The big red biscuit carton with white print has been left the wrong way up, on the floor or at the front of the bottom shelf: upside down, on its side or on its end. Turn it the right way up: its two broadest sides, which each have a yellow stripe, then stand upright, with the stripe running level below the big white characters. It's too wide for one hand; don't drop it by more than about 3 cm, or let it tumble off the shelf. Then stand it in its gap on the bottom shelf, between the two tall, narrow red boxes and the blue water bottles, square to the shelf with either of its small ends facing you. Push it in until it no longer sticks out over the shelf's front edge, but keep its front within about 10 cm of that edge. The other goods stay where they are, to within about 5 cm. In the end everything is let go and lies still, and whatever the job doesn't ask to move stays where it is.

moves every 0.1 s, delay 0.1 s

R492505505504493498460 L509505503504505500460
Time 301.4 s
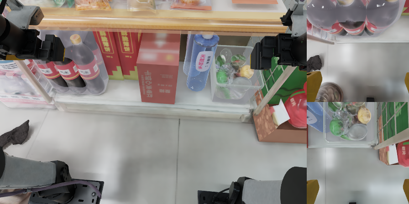C556 R576592336506590544599499489094 L427593349504590543600499493094

R483510509508486496460 L518509506507511500460
R475512510511481495460 L525512506509515500460
R470509508512478494460 L529509504511518500460
R469508509513477494460 L531508504512519499460
R469509510513476494476 L531509503512520499475
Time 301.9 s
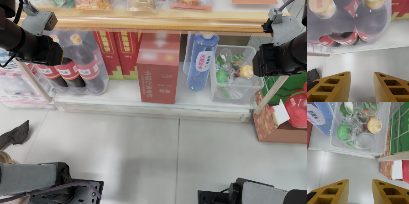C556 R569599341502583555599492508006 L433599354509585552598502478007

R469511509512475495495 L532510503511520499493
R469510509512475495500 L532510502511520499500
R468509509513475494500 L532509503511521499500
R467509509513475494500 L531509502511521499500
R468510508513475494500 L532510503511521499500
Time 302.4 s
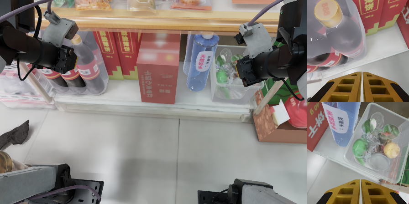C556 R559605347491574567592481534000 L444605358522576561590507457000

R468510509513475494500 L533510502512521499500
R468510508513474494500 L533510502512521499500
R467509508513474494500 L533510501511521500500
R467509507513474494500 L533509501511520500500
R466508507513474494500 L533510501511520500500
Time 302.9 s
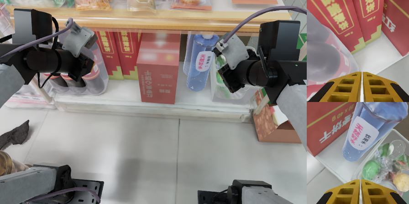C556 R549611353476563573577466555000 L455610361537566565578516440000

R466510507513474494500 L533511502511520499500
R467513508512474494500 L533512502511521499500
R467516508511474494500 L534514502510521500500
R466517508511473494500 L535517502509521500500
R467514506511474494500 L534517502509520500500
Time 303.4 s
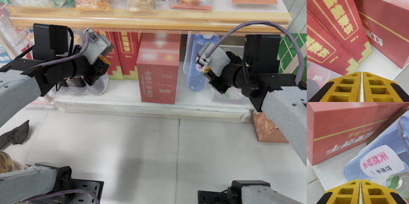C556 R540615358461554575557451566000 L465614365550556566565526429000

R470513504510477495500 L530515501508518500500
R474510502509480496500 L526513499506516501500
R478508501507483497500 L523510498505514500500
R481506500506485497500 L520508498505512500500
R483504500505488498500 L517507497503510500500
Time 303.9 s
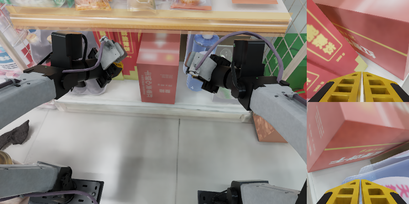C556 R531621362448549570536439570000 L475620368561549562551535421000

R484503499504489499500 L515506496503509500500
R485503499504490499500 L514505497503508499500
R486503500504490499500 L514505497503508499500
R486503500504491500500 L514506497502508500500
R487502499503492500500 L512505496501507500500
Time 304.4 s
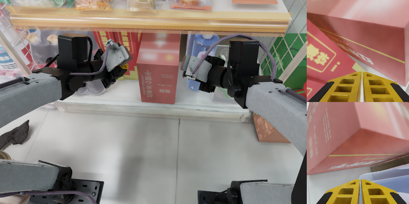C556 R528622363443547567528435570000 L479621369565547560546538420000

R489501497502494501500 L509503496501506499500
R491500497501495501500 L507500496501505499500
R492500497500496501500 L506501496501504499500
R493500497500496501500 L506501496500504499500
R493500497500496501500 L505501496500504499500
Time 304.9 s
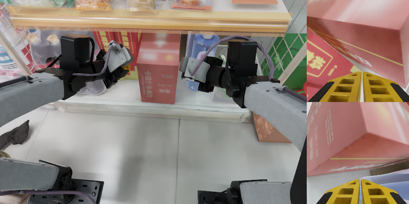C556 R527622363441547566526434570000 L480622369566546559544539419000

R494500498500497501500 L505501496500503500500
R496499499 L503501497
L502501498
hold
hold
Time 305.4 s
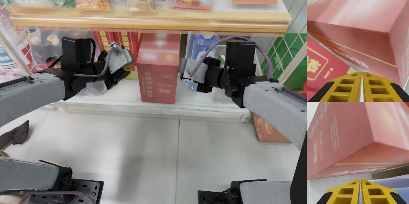C556 R526623363439546564525434571000 L481622368568546557542539418000

hold
R507504503506501500500 L494500506502502503500
R514509505511502500500 L488500512503504506500
R503512511503500499500 L502500518502504504500
R490511517494497497500 L518492525504503501500
R479499519494495498500 L530485519504504497500
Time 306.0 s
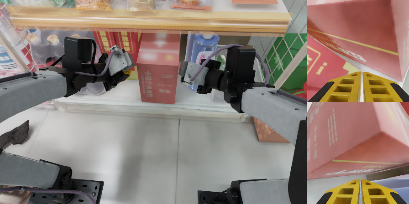C556 R526626365438543566524430567000 L480627369568551553537539415000

R472484518500494500500 L533484511503505496500
R473481506502493502500 L529481501502506495500
R472483497501490504500 L529479495501509493500
R465481489501486507500 L535476486500514491500
R459478483502482509500 L542474479499518489500
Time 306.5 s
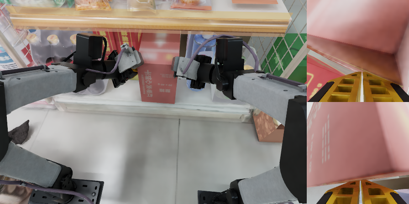C556 R521626368437547561520433572000 L487627371570550550533540414000

R457479471500478509500 L539474466494521487500
R456480458498475510500 L536475454489525485500
R456478446497473509500 L532473443485526483500
R456476440498472509500 L529470438484527481500
R457476440499473510500 L527469440486526481500
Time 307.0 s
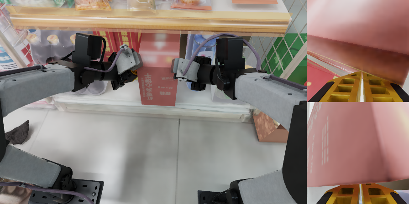C556 R520626363436552556515437576000 L487628364574554540529528408000

R458476451501474512500 L528469451491523482500
R459475454501475512500 L527467455493521482500
R459474455501475513500 L526466457494520483500
R459473454501475513500 L525465455494520482500
R460473457501476513500 L525465459495520482500
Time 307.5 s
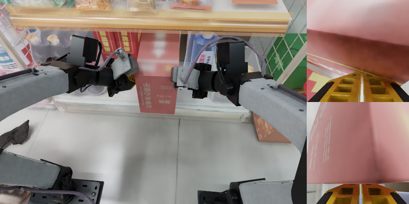C556 R519626355435555552510439578000 L486628356578555530525517405000

R461472459502476514500 L525464461496519482500
R461471460502477514500 L525464463497519483500
R461471460502477514500 L524463463497519483500
R461470461502477514500 L524462464497519483500
R462470464502477515500 L524462466499518482500
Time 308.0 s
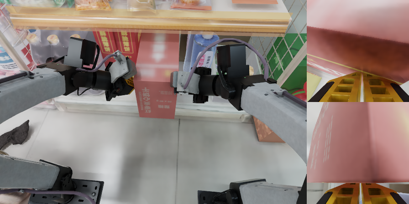C556 R519626351434557549508440580000 L486628352580555525523510403000

R463470467503478515500 L525462470500517483500
R463470469503478515500 L525463472501517483500
R463470470503479515500 L525462473501517483500
R463470470503479515500 L525462473501517483500
R463470470503479515500 L525462473501517483500
R463470471503479515500 L525462474501517483500
R463470471503479515500 L525462474501517483500
R463470471503479515500 L525462474501517483500
R465475470502477515500 L526471470498515483500
R467480469501476515500 L526480466496514483500
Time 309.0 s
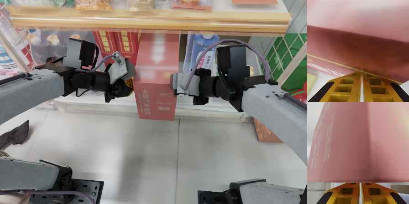C556 R519626350433557548507440580000 L486628351581554524523509403000

R466478454500475514500 L522478453492518482500
R465476440500475513500 L517475441487522481500
R465475436500477513500 L516474439487524481500
R465483436500478512500 L513481441489522481500
R466489438499479511500 L512488443492520481500
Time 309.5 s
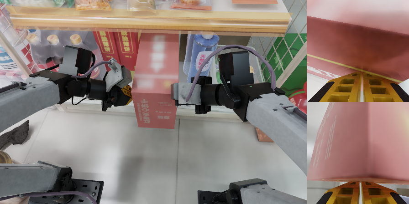C556 R518626339432559544501441580000 L485628340585550514518497402000

R468492442498479511500 L511490446492518482500
R469497444498480510500 L511497447492517483500
R470501447498481510500 L510501449492516484500
R472501452497482510500 L510501453493515484500
R472503457496483510500 L510503458493513484500
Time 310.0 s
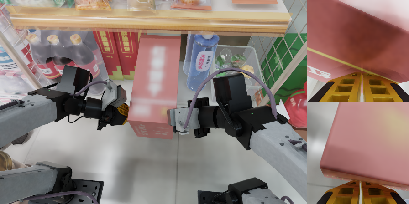C556 R516635323433564536491445583000 L483638326588547504511486402000

R473505461496484509500 L510506462494512484500
R473503464497485510500 L510504465494511485500
R473505470497486510500 L510507469493510486500
R474507476497486509500 L511511473492510486500
R474504479497487510500 L511509475491509486500
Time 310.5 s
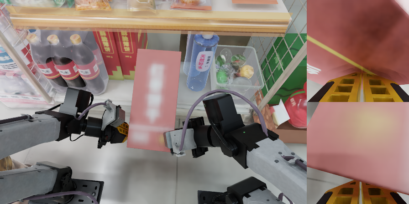C556 R515648314436572529484451586000 L482650318590544501509484402000

R473505483497486511500 L510510478490508487500
R472505488498486511500 L511512481491508487500
R473505490497486511500 L510512482490507489500
R473501491498487511500 L510509483489507490500
R470494491499489512500 L508502484489508490500
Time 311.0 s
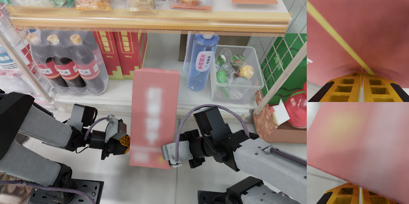C556 R514662309440578518477461589000 L481664314590544499510478403000

R468492491500492511500 L506498486490510489500
R463487491499496511500 L503494490491511489500
R460481495500500511500 L502489497495512488500
R456475500501504512500 L502485506500513487500
R454474502500509513500 L502484511504513487500
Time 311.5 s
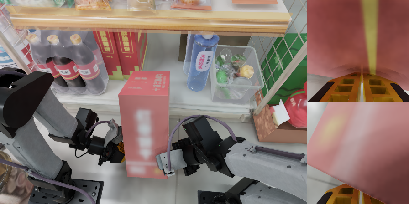C556 R510667305444581518474462589000 L477670310588546485507456410000

R448474504502514515500 L500487514505513488500
R442474506505518517500 L499490516504513490500
R439474507508520519500 L499493517504512491500
R437472510511522521500 L500495517504510491500
R437471513515522522500 L501496516503507491500
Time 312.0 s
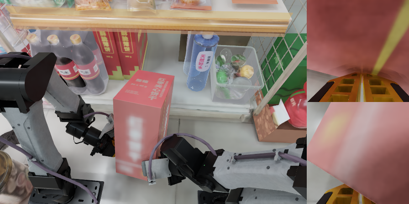C556 R501672302451579536489453588000 L470673315580550468495452412000

R436471515518521523500 L501497515500505491500
R438477513519517522500 L502503507498502490500
R439483512519514520500 L501508500496498489500
R443491511517510519500 L502514492495495489500
R445495511515508519500 L503518487494493490500
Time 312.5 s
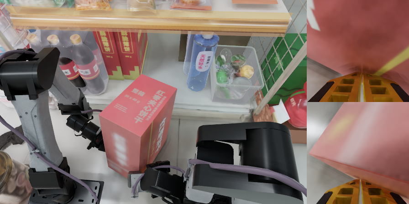C556 R491681299452569554498438578000 L464681319578551465489455411000

R452496512511507518500 L505517483493494492500
R456494514508508517500 L506514480491496494500
R461487516506509517500 L507507480490498496500
R462489514504507514500 L505509479492502499500
R467491509501504512500 L503508486495503500500
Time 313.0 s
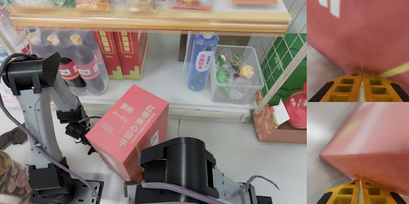C556 R489688298451565558498433574000 L464687319584547471494455411000

R472494504499502510500 L501508493498502501500
R480498497497499507500 L497508504501502501500
R489503490496497504500 L492508514504501502500
R497492484494498503500 L480497516504497504500
R506481478492499503500 L469486519503493507500
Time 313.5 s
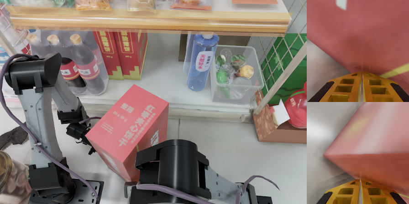C556 R489691295451568555495435576000 L463689320583547471494456410000

R508466481490500503500 L468475519504491510500
R504458489489502505500 L473469520506491513500
R497457495486501505500 L487467514502492514500
R493458499484498504500 L497468511497491515500
R491461501481495503500 L502468508492495515500
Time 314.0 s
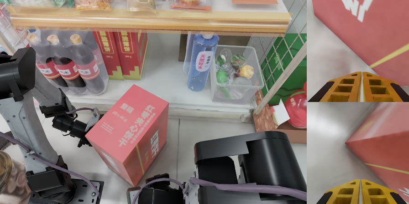C556 R495679289455579541488449585000 L455677327578560484509463407000

R484460500480490503500 L505468504488499515500
R481469499486490505500 L502480505491500511500
R482479498493492507500 L497491512497498508500
R488488498497495505500 L495496511500497505500
R493491502499499503500 L496496509500498503500
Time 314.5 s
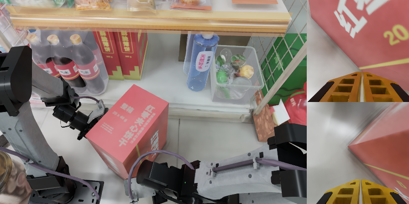C556 R493672288452585522481465592000 L457671326571566476513454412000

R494491505501501503500 L496495510501499503500
R494490506502502503500 L497495510502499502500
R494491506502501503500 L497496509502499502500
R495493505 L498497505
R498497504 L499498503
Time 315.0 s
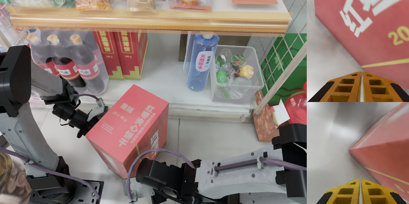C556 R491670288450584522482465592000 L456670328570567477514455412000

R499499502 L500499502
hold
hold
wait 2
R512489509500496504500 L500488503501495504500
R525479517501492508500 L500477506502489508500
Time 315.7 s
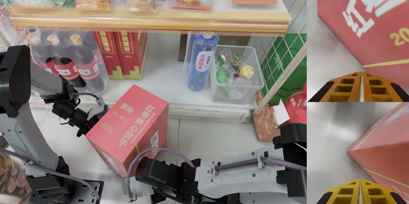C556 R492668291450583524483464592000 L456669329569569478516456412000

R532474521501488511500 L500469506503485510500
R534478520501486511500 L500470500500482511500
R529485512500482509500 L499474494497481511500
R524488507499479510500 L497475492496481511500
R512493498499481508500 L497486492495485508500
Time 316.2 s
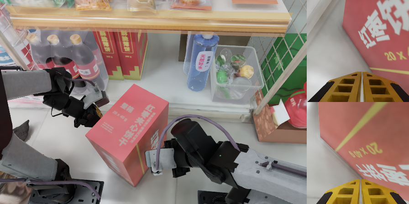C556 R507657305439575524486460591000 L456652334561579501538471412000

R505487502501482510500 L496484491497485508500
R504481511502485512500 L496478491498484509500
R505483514501488511500 L496476492500486509500
R503486513502488510500 L497472495502486509500
R503487513502490510500 L498468497503486509500
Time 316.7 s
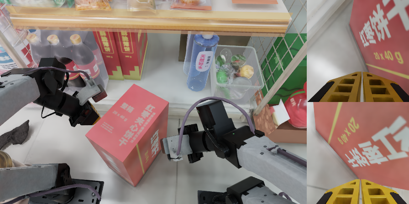C556 R512652313430569519481457588000 L455641330552585511555478419000

R504487516502492510500 L500462498505486509500
R501491509501493508500 L498473501503488507500
R500492509501494508500 L500475499502488506500
R502493510500496508500 L502473495501488507500
R504492515500497508500 L504464494504488507500
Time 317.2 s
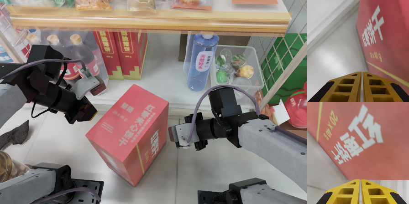C556 R515648321424563520482452586000 L457627327542588522565488425000

R501494509500497507500 L501472499504489505500
R500493509500497507500 L502475497503488505500
R501493510500498508500 L504475492502488506500
R503491514500498509500 L507468491504488506500
R501490516500497510500 L508467489505486506500
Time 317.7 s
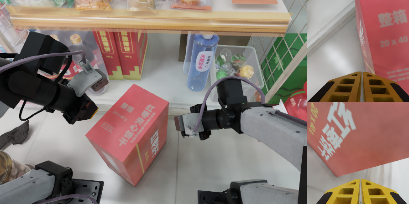C556 R518645328421558522486448584000 L461613321536589530570496428000

R499487517501496511500 L508471486505484507500
R497491509500496510500 L503483494504485505500
R494490508499495511500 L500490495506483504500
R491488510499494512500 L501495490506485505500
R487485513499493514500 L501503483507486504500
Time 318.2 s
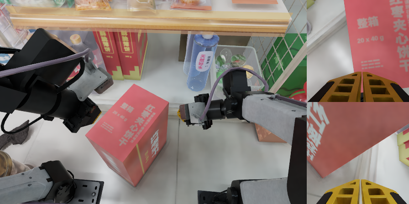C556 R519640335416549522488444582000 L466606311528590534573503432000

R483484512499492515500 L499509485509485502500
R479485509498491515500 L494522487510485501500
R475485507497491515500 L491535488509485503500
R477489502496492513500 L491531496508486503500
R478492498494492511500 L492528499508486501500
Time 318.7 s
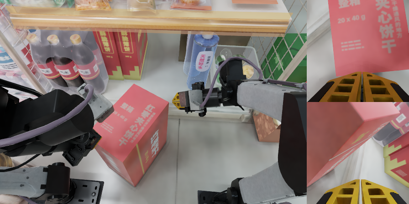C556 R513634342409537518490438578000 L466613300527587542576508435000

R479494497493493510500 L492527500508489500500
R479495498494493509500 L492527499507491501500
R483497497493494508500 L494521502506492501500
R486499496492494507500 L495518503506493501500
R487500496493495506500 L495517503506495501500
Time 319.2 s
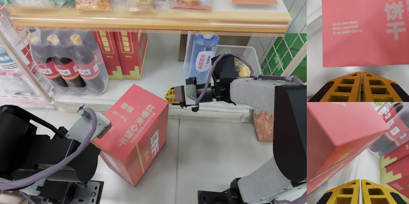C556 R508631344406530512491439579000 L464620296525585546580508440000

R487500496495495506500 L495516502506496502500
R488500495494495505500 L496514503506496502500
R489502494493495505500 L497513504506496502500
R489502494494495505500 L496513504506497502500
R489502494494495504500 L496513504506497503500
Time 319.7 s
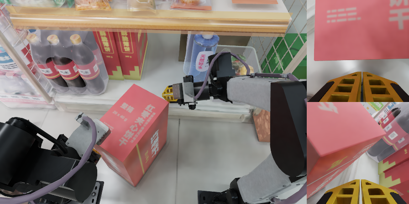C556 R506630345404527510491438578000 L463625295525585547580509441000

R489502494494496504500 L496512504506497503500
R491502495495496504500 L497510505506498503500
R492504494494496503500 L498508506506498503500
R493505493493496503500 L498506507506498503500
R493505493494497503500 L498505507506499503500
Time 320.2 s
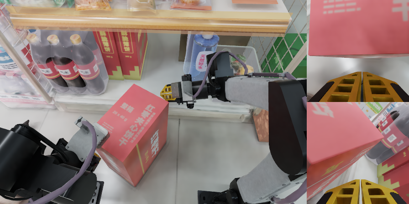C556 R505629345404526509491438578000 L462626294525584547581508443000

R494505493494497503500 L499505507506499503500
R494506492494497502500 L499506507506500504500
R496506493494497502500 L499504505505500503500
R497505495496498501500 L500502503503500502500
R499503496
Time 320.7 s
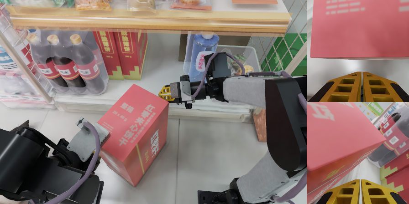C556 R503630344403524506490441580000 L462628296522583551581513443000

R499502497
R500501498
R500502499
R501502499
hold
hold
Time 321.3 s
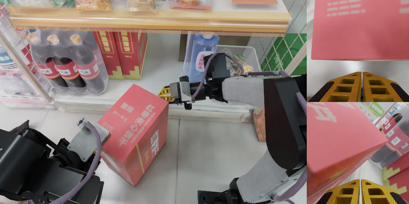C556 R503630344403524505490442581000 L462628296522582552581514443000

hold
hold
R505499508500506499500 L505507487494502502500
R510497517500513497500 L510514473488504504500
R510497516498513497500 L508513475489504504500
R501498506497507498500 L500509493494501502500
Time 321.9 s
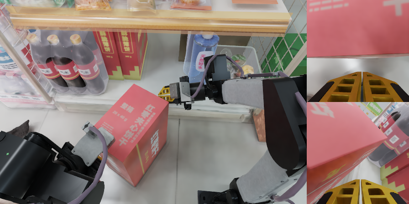C556 R503631345404525510493442582000 L465630291521586546579513440000

R493498499500502499500 L495504511500498499500
R487497488501496501500 L498500524506497498500
R481497479501492502500 L501496532510499497500
R482492473500489504500 L504490530513500497500
R481489466498486507500 L504486525515502498500
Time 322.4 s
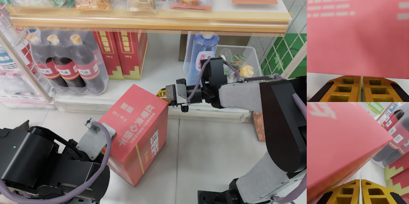C556 R501632343403524507492443582000 L465632297522584549583510445000

R479486457496482510500 L508480526518500496500
R477483448494477512500 L510475530521497493500
R477473447495475514500 L510468532523495491500
R477463447498473517500 L512461533526494489500
R481455450499474518500 L513457535525494488500
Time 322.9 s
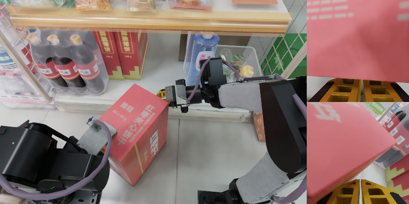C556 R500632342403525506490443582000 L464632298521585549581513443000

R485449452499475519500 L514452536525495487500
R488449455501477520500 L516452536524496487500
R488448458504478521500 L519452535523498485500
R487447462505480522500 L521452533522498484500
R487447466506482523500 L521453531520499484500
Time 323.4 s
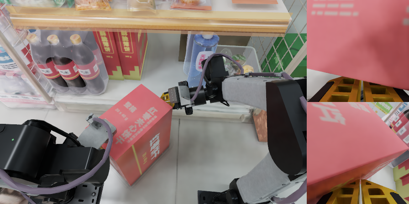C556 R504632338404529501485447584000 L463631301520584550580516442000

R486447467505483522500 L521454529519499484500
R487447468504484522500 L521455528518499484500
R484447469505484523500 L520456526518498484500
R480447470505484523500 L519457525518496484500
R479447471504484523500 L518458524517495484500
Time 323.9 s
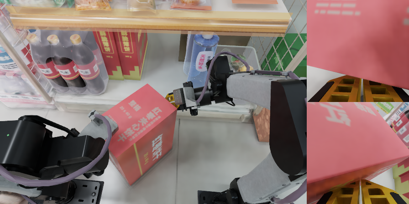C556 R507632337405531501484446583000 L464630302522584550577517439000

R479448471503484523500 L518458524517495484500
R479448471503484523500 L518458524517495483500
R478448471503485523500 L518458524517494483500
R478448472502485523500 L518458523517494483500
R478450470500484523500 L518458523517494484500
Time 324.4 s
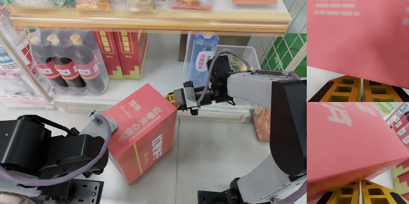C556 R507631338405530502484443581000 L464630303523583550577517438000

R478452468499484523500 L517459523517494484500
R478452469500484523500 L517459523516494484500
R478452469500484523500 L518459523516494484500
R478453468499484522500 L517459522516494484500
R478453468499484522500 L517459522516494484500
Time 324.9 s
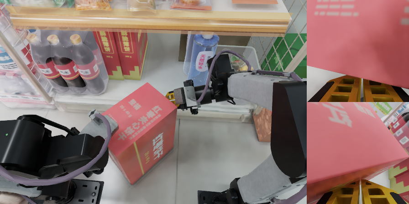C556 R507631338405530503484443581000 L464630303523583551577517438000

R478453468499484522500 L517459522516494484500
R480454465498485523500 L517459522519500489500
R482455461497486523500 L516459523522506493500
R493452461497489521500 L522457525519511490500
R503450462498492519500 L527456528515514486500
R503449463504493519500 L529457527512518483500
R496449463511492519500 L527461523511523484500
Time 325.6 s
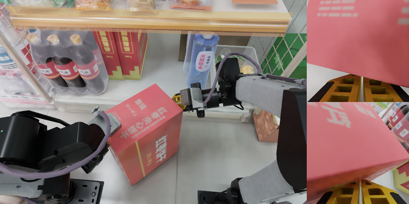C556 R514630336406533510490447584000 L467627307531580551570516431000

R489452457510492518500 L524466515511529485500
R485456455508492517500 L527469506508534485500
R481457453505493517500 L528471501507537483500
R480456454503493517500 L530472497506540482500
R478456453503494516500 L532472495506543479500
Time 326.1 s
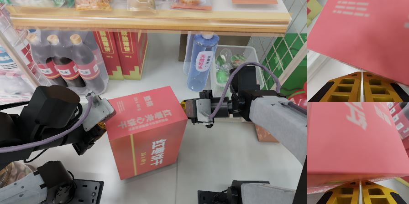C556 R518629329411539525495439579000 L464624316544576548558517421000

R477457453503495513500 L536471492506546477500
R477460453503499510500 L539469494506547474500
R477461454504501508500 L541466494507548470500
R475462456503502508500 L542460495508546468500
R475463459502503508500 L544453496509544465500
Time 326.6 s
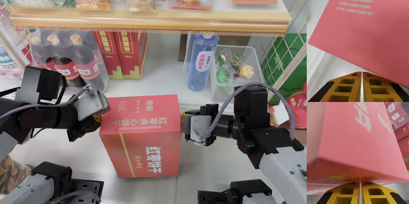C556 R518627319423546545506435576000 L463629321557577529534510407000

R474464464501503509500 L544449498509539465500
R474464468501503510500 L543450499509535465500
R475463472501503512500 L542451498508530466500
R475461476501504514500 L541453497507527467500
R477460480501506515500 L540453497506524468500
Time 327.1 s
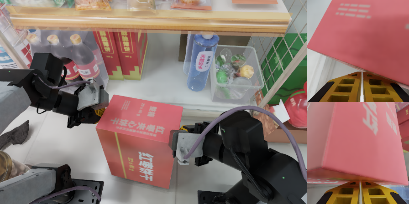C556 R517628310440554559514435574000 L465629326568573511507508401000

R479459483500509515500 L540454497504522469500
R482459486499513515500 L542454496502522469500
R485459492499519515500 L543454496500521469500
R489457498502525515500 L544455496500521469500
R492455501505530516500 L545457495500520471500
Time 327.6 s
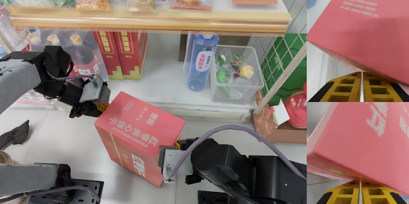C556 R513630301448561560514436576000 L467629330571571497490507401000

R492451502509531519500 L545460493499520473500
R492450502512531522500 L544461490499519475500
R488449500515527525500 L545463486498518476500
R484447498516524528500 L545465483498517477500
R477448491516519529500 L548467478496518479500
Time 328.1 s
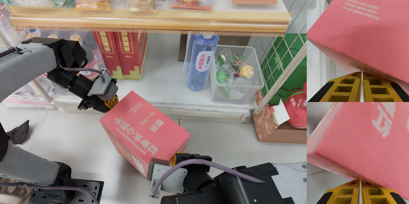C556 R513629292469563571520431570000 L475628330571567479467506406000

R470449485515516531500 L550468474494519479500
R463453480513514532500 L554468470493521480500
R459457477510511532500 L557467466491522480500
R459459484510508532500 L552467467490518481500
R459462485510505531500 L553469461488517482500
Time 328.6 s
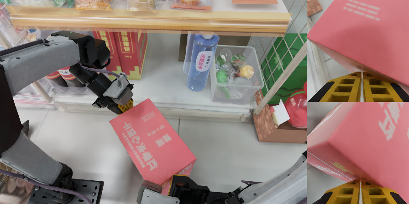C556 R511629278482564575528430566000 L486628326564567462444507418000

R461466486510504526500 L555470455485517483500
R463468489511502523500 L554470453484516484500
R466478497512499521500 L546479456483511485500
R470487505513496519500 L538489458483507487500
R475490512513496516500 L527494461482505491500
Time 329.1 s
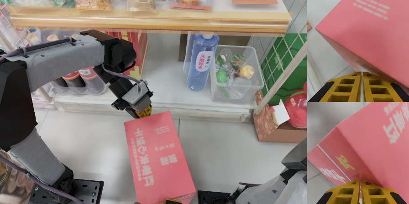C556 R506629267482566573538436567000 L498629322560566454431512428000

R481492514513497512500 L516498460480504496500
R486493517513498508500 L510501462482504499500
R487495517512499507500 L507504463483505501500
R488496514509499507500 L507504469486504501500
R488497510507500506500 L506505475489504501500
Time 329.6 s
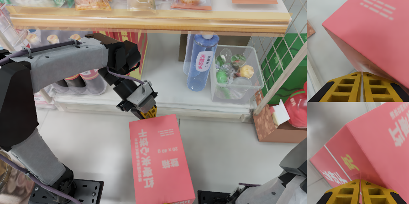C556 R505631266480566573539437567000 L500629321561563453432511427000

R490501503503500506500 L504505485493503501500
R491503497499500505500 L503506491496502502500
R492502497498500505500 L502505493497502502500
R495490488499500504500 L500493505
R497478479501500504500 L499480517497500499500
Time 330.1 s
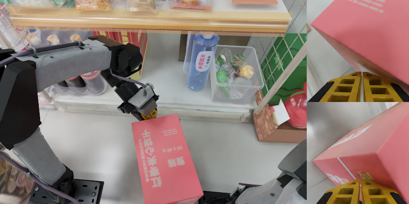C556 R505632264481567571539439568000 L499632320557565450431505428000

R493479479500500506500 L503479519499500496500
R489487485498501509500 L507482517503500493500
R491492495498501508500 L507487508502501493500
R492492497499500507500 L506489505501501494500
R491492498500500506500 L506489505501500494500
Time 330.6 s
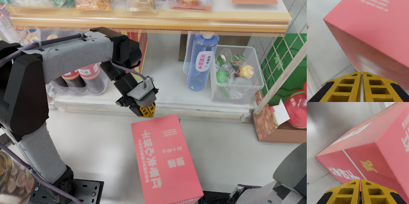C556 R506629260481567572539438568000 L498629323556565449430503428000

R491492498500499506500 L506488505502500494500
R492492498500499505500 L506490504501500495500
R494494500501499504500 L505492502500500496500
R495495501501499503500 L503495500
R497497501 L501498500
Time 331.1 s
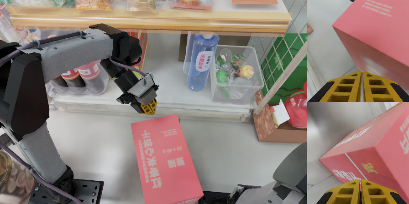C556 R504628259479567571542441569000 L500627325558564450430507429000

R498498501
hold
hold
hold
R500496497492497500500 L495489500505495501500
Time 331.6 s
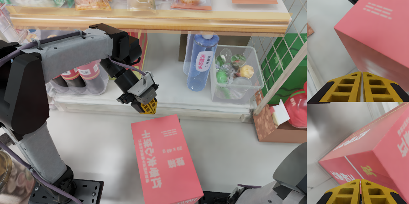C556 R503627259477566572542440568000 L500626325559563449431507428000

R500493494485495500500 L491478499510490501500
R502489493478493500500 L487471494513486502500
R505489493475492498500 L484470487513484504500
R509489498474492497500 L485480478509484506500
R513488501474491496500 L486490472507484507500
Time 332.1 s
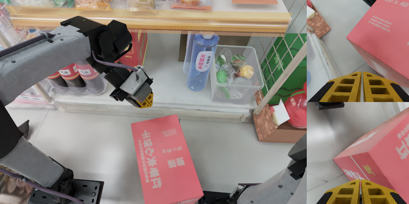C556 R503622258469580552540461583000 L497614324567568471441525423000

R518487510478492495500 L489499462503486508500
R522488517481493494500 L490504456501488507500
R522490519484493494500 L491508458499489507500
R523492522489493494500 L490511462498491507500
R524494524492492494500 L489512466498492506500
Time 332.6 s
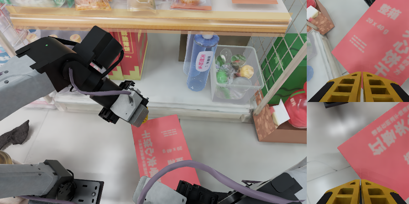C556 R510615268468589532540482590000 L495611307567572481447529420000

R522495524494493494500 L489513469498493505500
R521496526495492495500 L488512470498493504500
R520498526496491495500 L488511471498494504500
R514500514496489496500 L490511481498494504500
R512502510496487497500 L490511484499494504500
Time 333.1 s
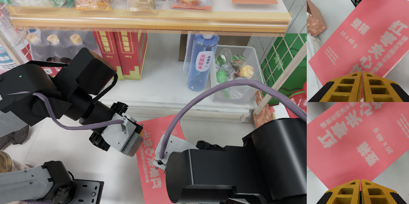C556 R520612282472591531541483589000 L492611294567572482448528419000

R512505512495488498500 L489513483499494504500
R513508514494489500500 L488513479500494502500
R510511511493487501500 L488513480501493501500
R508518504490484502500 L488516482501492502500
R505521500488483504500 L489519484501491502500
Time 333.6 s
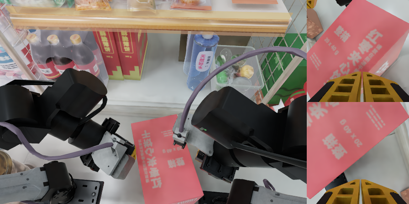C556 R528612292473592529543485589000 L489612285568572483448530420000

R502527492484481508500 L492524485502489502500
R498529486482480513500 L494528485502488501500
R493529478481480516500 L497531490502486501500
R490526474481481518500 L499531496502484502500
R488521474483483517500 L500528501502483502500
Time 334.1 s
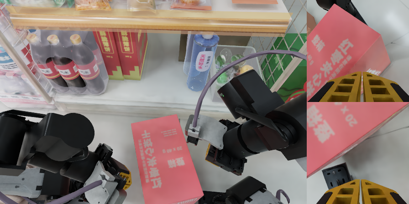C556 R533622291467594510536503593000 L487618274570570485449534421000

R487516478486486516500 L501524505502484501500
R486512481488489515500 L502520507502486499500
R488510484490492513500 L502517507502488499500
R489509485490494512500 L501515506502490499500
R490508486491495511500 L501514505502491499500
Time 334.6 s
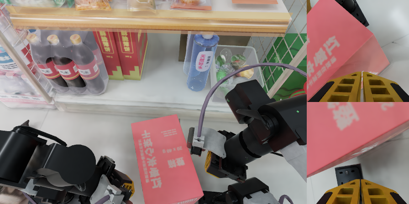C556 R532628286457590493524519595000 L488624272571570491456534417000

R490508487491496510500 L500514505502492499500
R490508488491497510500 L500514505502493499500
R491507489491498510500 L500513505502493499500
R491505490492498509500 L500511505502494499500
R491502492494498508500 L500509506502494499500
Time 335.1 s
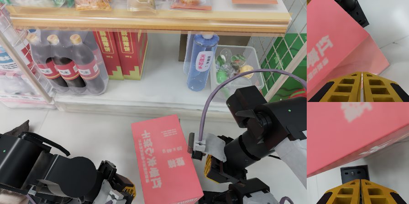C556 R532631283454588487521525595000 L489627271571570494458535416000

R491501493495499508500 L500508507502495499500
R492501494495500507500 L499508506501495500500
R492501494495500507500 L499508506501496500500
R492501494494500507500 L499508506501496500500
R492500495495500506500 L499506505501496500500
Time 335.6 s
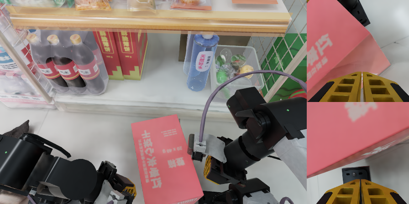C556 R531631282452586484519528594000 L489628271571570495460536416000

R494500497497500505500 L500503504501497499500
R496499498499500503500 L500501502
R498499499
hold
hold
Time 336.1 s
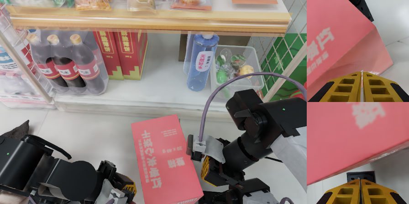C556 R530631281448584482518531593000 L489629273572569498463537415000

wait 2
R505509513506503494500 L493502495502500501500
R509518525511506489500 L486504491504500502500
R510516521509506489500 L488504495504498502500
R510509506504505489500 L496503503505494499500
R508503499503504491500 L501505506506492498500
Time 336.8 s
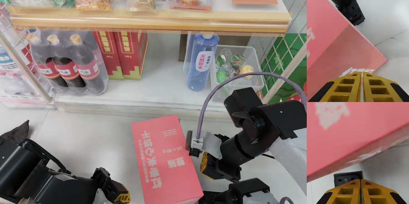C556 R531635286453588490523523595000 L485630269571570498459539417000

R499499487498500499500 L511507508504493496500
R490495477492497506500 L521506510501493495500
R481494476490496510500 L523503512501494496500
R475492481491496512500 L520503512503497499500
R476489487493499513500 L513499509504499499500
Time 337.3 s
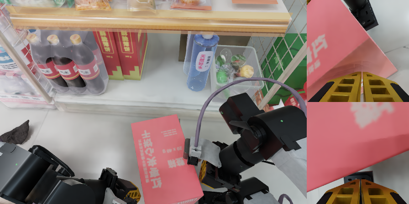C556 R528634279450585483517529594000 L493630271577564506471542414000

R478486491493500514500 L509496508504499498500
R475480493492501518500 L509490512503496496500
R471475495491500523500 L509485516503493495500
R467465508491503529500 L504476527499491494500
R464456521491505535500 L500466538495488492500
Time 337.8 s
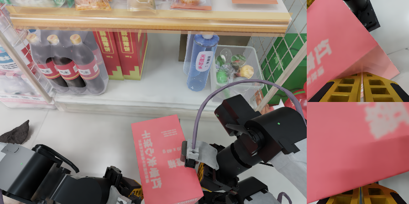C556 R527634279450584482517531594000 L493630272576564504470541414000

R460451524493507537500 L496464542493490492500
R460449524498508537500 L494462536494495491500
R461451518500509535500 L495464524495503491500
R463452514499510533500 L496463513495510490500
R466454511499510529500 L498464506495515489500
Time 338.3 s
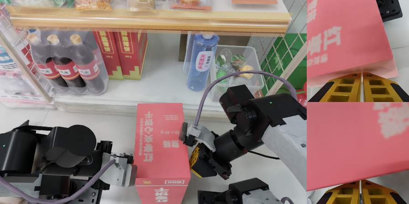C556 R521629287433572483521541589000 L487627288574566509485529406000

R469457507498509527500 L500464501495519488500
R471461505497509523500 L502465499495523487500
R474467503495508520500 L505465498496525485500
R479471499494505517500 L508466494499524484500
R483474498494503515500 L511467494501522484500
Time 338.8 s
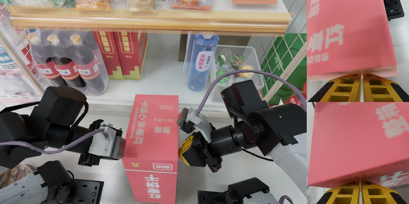C556 R514623293421562499530540586000 L482624297575566498482518403000

R484475499496502514500 L512467495502519484500
R484476501498501514500 L513466498502516484500
R485477501499500513500 L513466498502514484500
R485478500500499512500 L514466499502513484500
R486478500501498512500 L514466500502513483500
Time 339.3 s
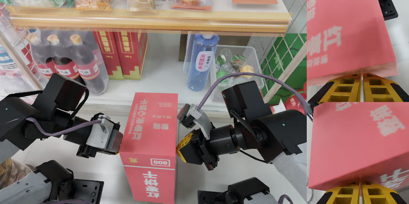C556 R513621295420559504537544582000 L481623299576565491475516404000

R486478500501497511500 L514466500502513483500
R486478499502496511500 L514466499502512483500
R486478498502495511500 L514467497502511484500
R487479497503495511500 L514467495502510484500
R487479496503494511500 L515468494502510484500
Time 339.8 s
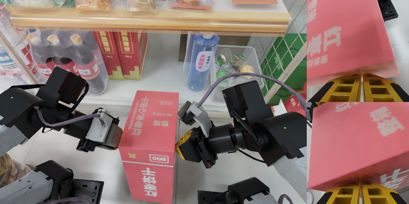C556 R513621296419559507540545580000 L481622301576564489473516405000

R487480496503494511500 L515468493501510484500
R487480496503493510500 L515468493501509484500
R487480496503493510500 L515468493501509484500
R487480496503493510500 L515468493501509484500
R487480496503493510500 L515468493501509484500
R487475499503493509500 L515466495499508479500
R487471502502493508500 L516463498497506474500
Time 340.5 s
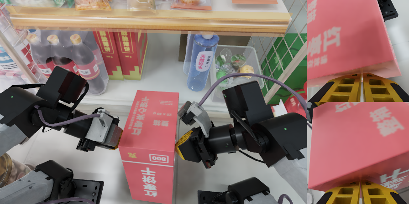C556 R513621296419559507540545580000 L481622302577564490473517405000

R491467517501495512500 L522460509493504475500
R496464530502497516500 L527460514488504479500
R496462533505497518500 L527461510485505482500
R496465537508495517500 L526464513487504484500
R494468540510494516500 L525467516490504485500
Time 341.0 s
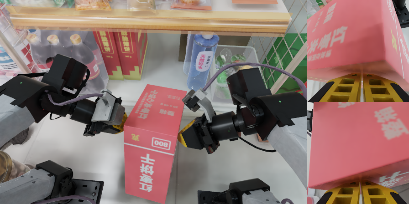C556 R516619305418557506542554573000 L484619313581558494483514402000

R493470537510494515500 L524470513492505486500
R490472538510494514500 L523472515493505486500
R486475539509493513500 L522475519494505486500
R485477534508493513500 L521476516495506486500
R482480533508493513500 L522478517497507486500
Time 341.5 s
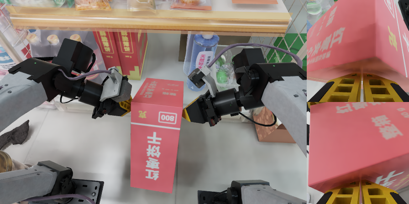C556 R519617321417555509544553573000 L487618326582557498491510401000

R480482534509493513500 L522479520498507487500
R479482528507493513500 L522479516498508487500
R478484524507493512500 L523482516500509487500
R476486523509494512500 L524483518502509488500
R475490521510495510500 L524488518502509489500
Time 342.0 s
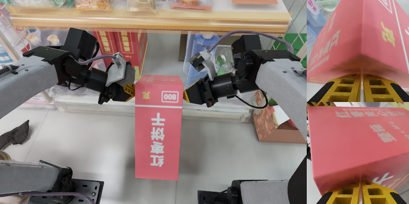C556 R521619339418554520547543577000 L488619340582557504497512401000

R475494514508495509500 L524491512502509491500
R474496504505493508500 L523492504501510491500
R474498499504493508500 L523493500500510492500
R479500499503494505500 L520495500501509493500
R484503497500496502500 L517495501501507495500
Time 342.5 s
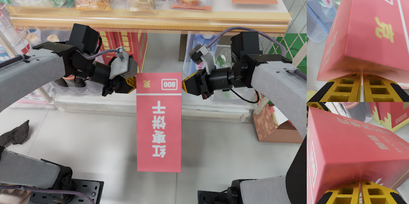C556 R520620347419550530550533580000 L488622347581558508500514401000

R493508499498499498500 L509499504502504499500
R502513505499503494500 L501504510502500503500
R512516500498503494500 L491507506502500502500
R521517495498501495500 L481508500
R521521484498498497500 L480513486501504498500
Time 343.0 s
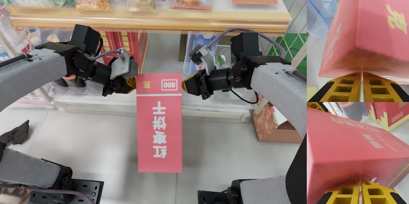C556 R523623346421554530553535578000 L486624349578561510501514401000

R518523478500495499500 L482519473500506496500
R511523473501492501500 L488516465501508494500
R507521471503490502500 L490513464501509492500
R505520471504488503500 L492513465501509491500
R504520472504488504500 L494514467501509491500
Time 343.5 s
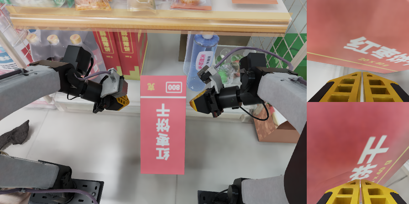C556 R528633334419555521547540579000 L479636336579561503496509400000

R503522473504487505500 L496515467501510491500
R501525472504486505500 L498515466501510490500
R500522476505487504500 L499512471501509490500
R498522475505486505500 L501512472501510490500
R497524473505486505500 L502512472501510490500
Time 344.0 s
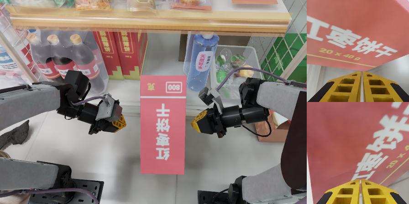C556 R529642321413550506532545583000 L476645323582557492487506401000

R496526471504486505500 L503516470499510490500
R495525469504486505500 L504517470499509490500
R495523470504487505500 L505514473500509490500
R496521472503488505500 L504511475500508490500
R497518477503490504500 L505507479500507491500
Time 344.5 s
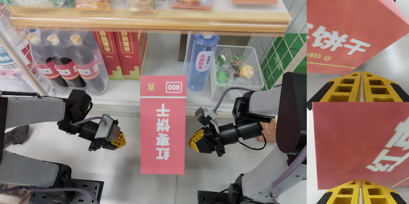C556 R526652309410542491514548587000 L476655311583552481477502403000

R498515481503492502500 L505504483501506491500
R499512483503493501500 L505502486500505492500
R500511486503494500500 L505501488500504493500
R501511488503494500500 L505499490500503493500
R501511490502495500500 L504498492500502493500
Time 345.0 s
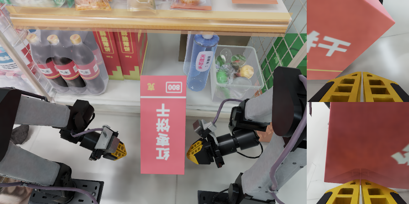C556 R525656302409538485506548588000 L477659305584549476471503404000

R501511490502495499500 L504498493499502494500
R501510490501495499500 L504498493499502494500
R501510490501495499500 L504498493499502494500
R501509492501496498500 L504497494500501494500
R502507494501496498500 L504496496500501494500
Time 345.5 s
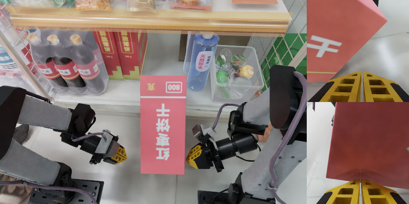C556 R524658299409537483502547588000 L477660302584548474469503405000

R502506496500497498500 L504494498500501494500
R502505497500497498500 L504494499500501494500
R502505497500497498500 L504494499500500495500
R502505497500498498500 L504494500499500495500
R502504498 L503494500499500496500
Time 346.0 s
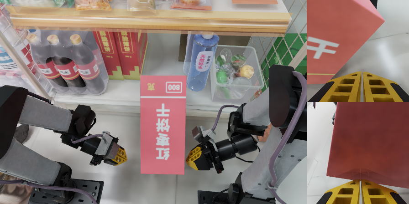C556 R524658299409537482501547588000 L477660302585546474469503405000

R501503499 L502496500500500497500
R501502499 L501497501
hold
hold
hold
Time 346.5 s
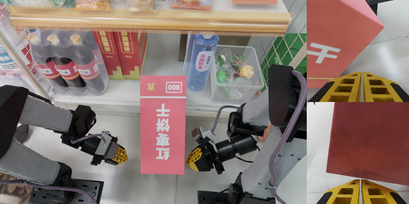C556 R525659298410539480501547588000 L478659302586544474469505405000

hold
R509505511496498496500 L504501503496504502500
R519511521491497493500 L508502506493509504500
R517510521492497493500 L507502509495508503500
R510504506493499495500 L507503508499503504500
R502498491491500496500 L507504501499500507500
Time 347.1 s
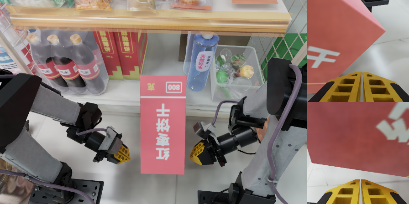C556 R529662303412542476501552586000 L480659302583543464462496408000

R495496489492502499500 L510504499498496508500
R490494489495503501500 L510504496497491508500
R487494494498504502500 L511505493494488508500
R484493500502505504500 L511505492491487508500
R480492504502506505500 L513504494489488507500
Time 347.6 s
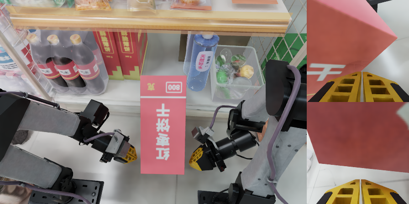C556 R526663299412541474502557582000 L486659302584547472465506406000

R478490505501506506500 L514503496489489506500
R481486507499506507500 L511499498490492504500
R486484508498507507500 L507496500492495502500
R486480509499508509500 L507490502495498499500
R485476511501508511500 L509485502499500496500
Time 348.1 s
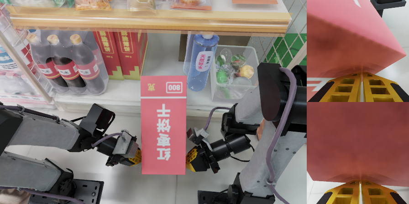C556 R523663298412540476503556583000 L490659301584548474472498404000

R484463515507510513500 L509471505501500494500
R483449520512511515500 L509458508502499493500
R482436524517511516500 L509444513504499491500
R482430528521511516500 L509435519505499490500
R481426530523511515500 L509430527508499489500
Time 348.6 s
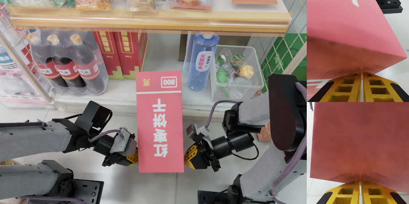C556 R521654299412543482504546589000 L488653300583550475476492403000

R481424532523509515500 L509428531510500488500
R483424536521507514500 L512429538513500488500
R484424539521505514500 L515430543516499488500
R485428542522503512500 L516435549517498489500
R485433542522500511500 L516440551516497491500
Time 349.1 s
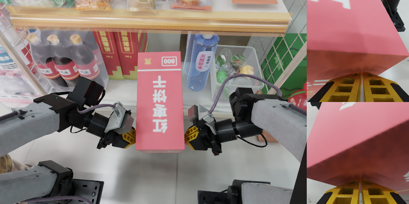C556 R521637311413549502512517598000 L488635310585550481482493402000

R485443537521497509500 L516451547515497493500
R484453529519495509500 L515461539514497494500
R483462521516494509500 L514470532512497496500
R481468510510493510500 L512476523508498497500
R481472506508492510500 L511481521507497497500
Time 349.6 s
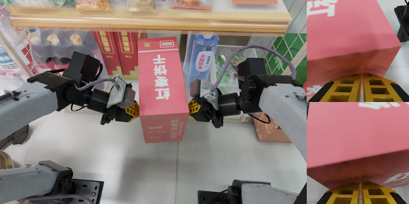C556 R523626328417552520517488598000 L491624324587549494489508401000

R480475505508492510500 L510484520507497498500
R480477505508492509500 L510486520507497498500
R479479502507492509500 L509487518506497499500
R479478500506492510500 L509487517506497499500
R479479500505492510500 L509487516506497499500
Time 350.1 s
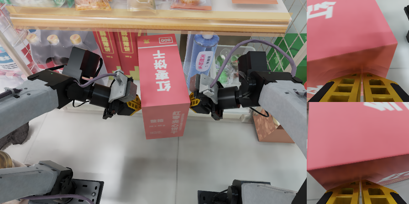C556 R524625334419553526517478596000 L492623329587549500493512401000

R479479499505491510500 L510487516505497499500
R479479498504491510500 L510487515505498499500
R479478495503491510500 L509487512505499498500
R479478493502491510500 L509487511505499498500
R479478492502491510500 L509487510504500498500
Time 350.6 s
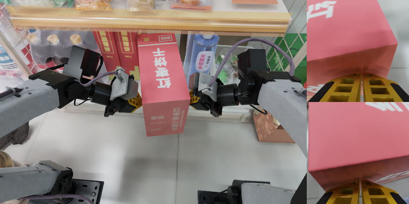C556 R524625336420553529517475595000 L492623331587550503495514401000

R478478492502491511500 L508487509504500498500
R478478491502491511500 L508487509504500498500
R478478491502491511500 L508487509504500498500
R478478491501490511500 L508487508504500498500
R478478491501491511500 L508487508504500498500
R474479499505491509500 L505487518505499498500
R471480507509492507500 L502487529506498498500
R470480513511492506500 L502487537508497497500
R470481513509492507500 L504487537510498497500
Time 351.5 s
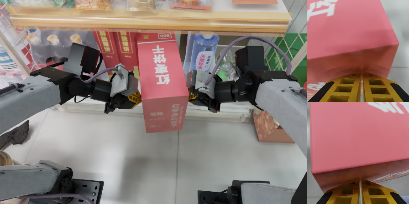C556 R523625343423554535517464592000 L491623337586550507500515401000

R470482513509491507500 L507486536510498497500
R470482515510491507500 L509485538511498497500
R469482517511490506500 L510485538511497497500
R468481517512490506500 L511484538511497497500
R464481517515490504500 L510483538512496497500
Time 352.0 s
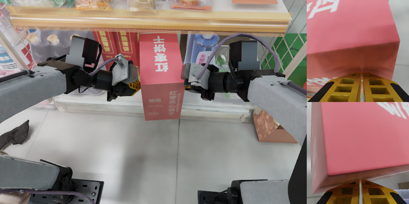C556 R523625355427551547518448584000 L490625351585549518506525403000

R461481516518491503500 L510483538512495496500
R457482511520491502500 L508483534512494495500
R454484504520491502500 L508483528511494494500
R452485499520490502500 L510484522510494493500
R451488496519489502500 L512487518509495492500
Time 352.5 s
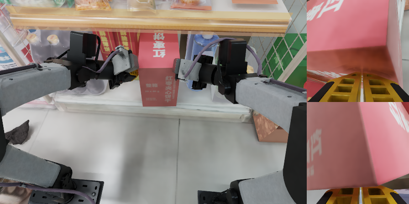C556 R521623369438540568517423561000 L487623367580544540521542412000

R451491496519488502500 L516490516508495491500
R451492498520487501500 L519491517508496491500
R452493498517485501500 L524492514506498491500
R452493497513483501500 L529492510504501491500
R452494488507480501500 L529493499501504493500
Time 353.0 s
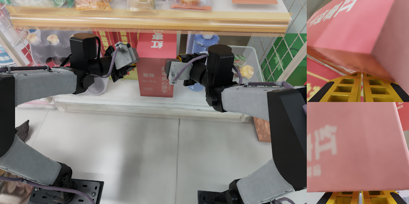C556 R520623379448524582516408537000 L486623379574533558536553424000

R451495480503478502500 L528495491498507494500
R463497479500484502500 L513497493498501497500
R475500481499490501500 L500499498499494499500
R487500479499493501500 L488498497499491500500
R498500478499496501500 L476497496499489501500
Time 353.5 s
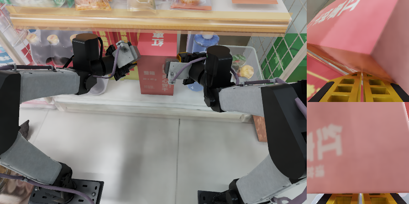C556 R521623379450523583515407535000 L485623380571533562540553425000

R499494473499495501500 L473487487499491501500
R502483474500496502500 L473477480499492501500
R504475476502497502500 L475469478501493501500
R508467467503497502500 L474465472502493502500
R513465457502498502500 L471466467501493503500
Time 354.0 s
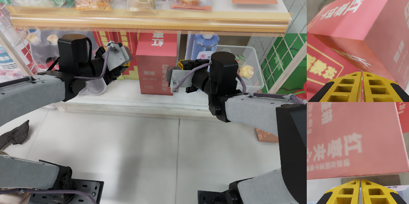C556 R522622369447527580513409539000 L478617369568538563542549424000

R510465460503498502500 L474473474503495501500
R505467470505498502500 L481481486506497500500
R502480478503498502500 L487495492504498499500
R502488482 L490503493
R502489485 L491501494501499499500
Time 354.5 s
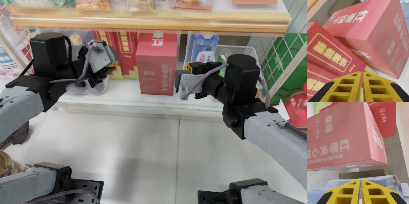C556 R525612357446524581513408537000 L472609361567536565544552427000

R502489487 L492497496
R501490488 L493499496
R501491488 L493499496501498499500
R501491488 L493499496
R501491488 L493500497501498499500
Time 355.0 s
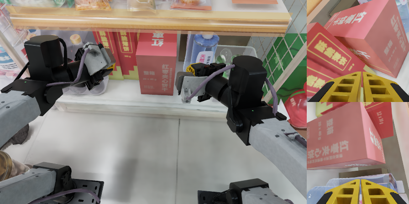C556 R526610353446524580513408537000 L470608359568534565544552427000

R501493491 L493500498
R500495494 L494501500
R500497495 L495500501
R500497495 L495500501
R500497495 L495501501
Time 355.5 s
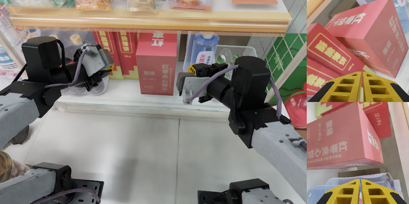C556 R526609352446524581514408536000 L470608358569533565544552427000

R500497496 L495501501
R499497497 L496501501
R499499498 L497500502
L498500502
L499500502
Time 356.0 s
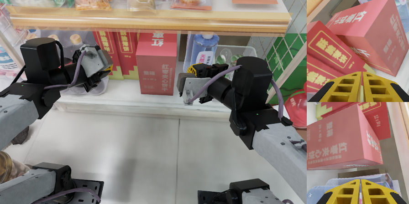C556 R526608351445523580514408536000 L469608358568533566545552428000

hold
hold
hold
hold
hold
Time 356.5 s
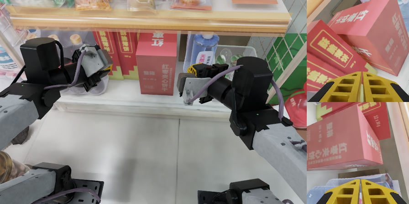C556 R526608351445523580514408536000 L469608359567533567545553428000

R502497492500500500540 L497496492500500500540
R505493484500500500540 L493492485500500500540
R507487479502500500540 L490488480500500500540
R507484479503500500540 L490486479501502500540
R506487481502500500540 L492486480502503500540
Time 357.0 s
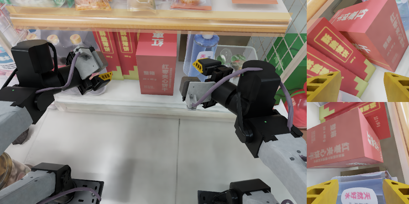C556 R528605344445523580515408537068 L465606353565535568547551428067

R505489484501500499526 L495485482503504500526
R504490488501499499511 L497484485503504500511
R503490494 L500486490503504500500
R502487495504499499500 L500485492504503499500
R501487495504499499500 L500483492504503499500
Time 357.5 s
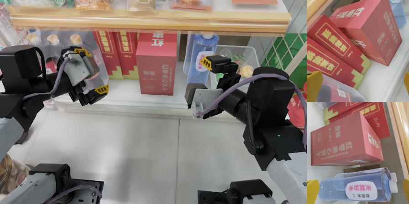C556 R529605339445525580515409539093 L462605348565535567547551428092

R502486494504499499500 L499484491503503500500
R502486494504500499500 L500485492503503500500
R502486494504500499500 L500482493504503500500
R502485495504499499500 L500479493505503500500
R502486498503499499500 L501480495505503500500
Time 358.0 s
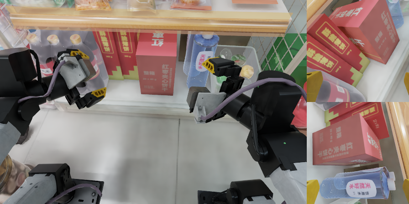C556 R530603335445524580515409538093 L460605345565536567548549427092

R501486500504499499500 L502480497505503500500
R500485501505499499500 L502483498505503500500
R500485501505500498500 L502483499505503500500
R500485501505500498500 L503483499504503500500
R500485502505500498500 L503484499504503500500
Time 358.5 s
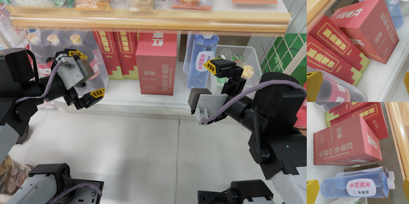C556 R530603335445524580515409538093 L460603345566535567547551428092

R500488502504500499500 L502487499503502500500
R500493501 L502494499
R500497501 L501498500
R500498501
R501498501
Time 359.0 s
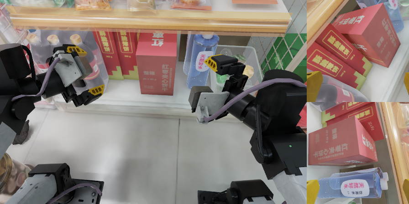C556 R530600335445522580514407535093 L461600344567533567546553428092

hold
hold
hold
hold
hold
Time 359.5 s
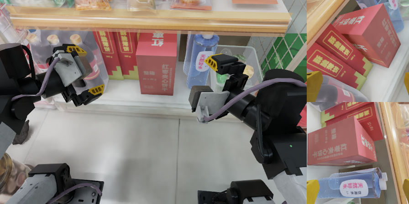C556 R530599335445522580514407535093 L461600345567533567546553428092

hold
hold
hold
hold
hold
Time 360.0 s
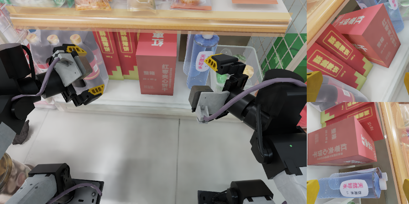C556 R530599335445522580514407535093 L461600345567533567546553428092

hold
hold
hold
hold
hold
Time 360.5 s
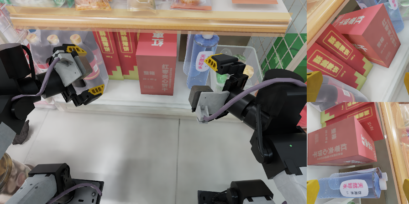C556 R530599335445522580514407535093 L461600345567533567546553428092

done
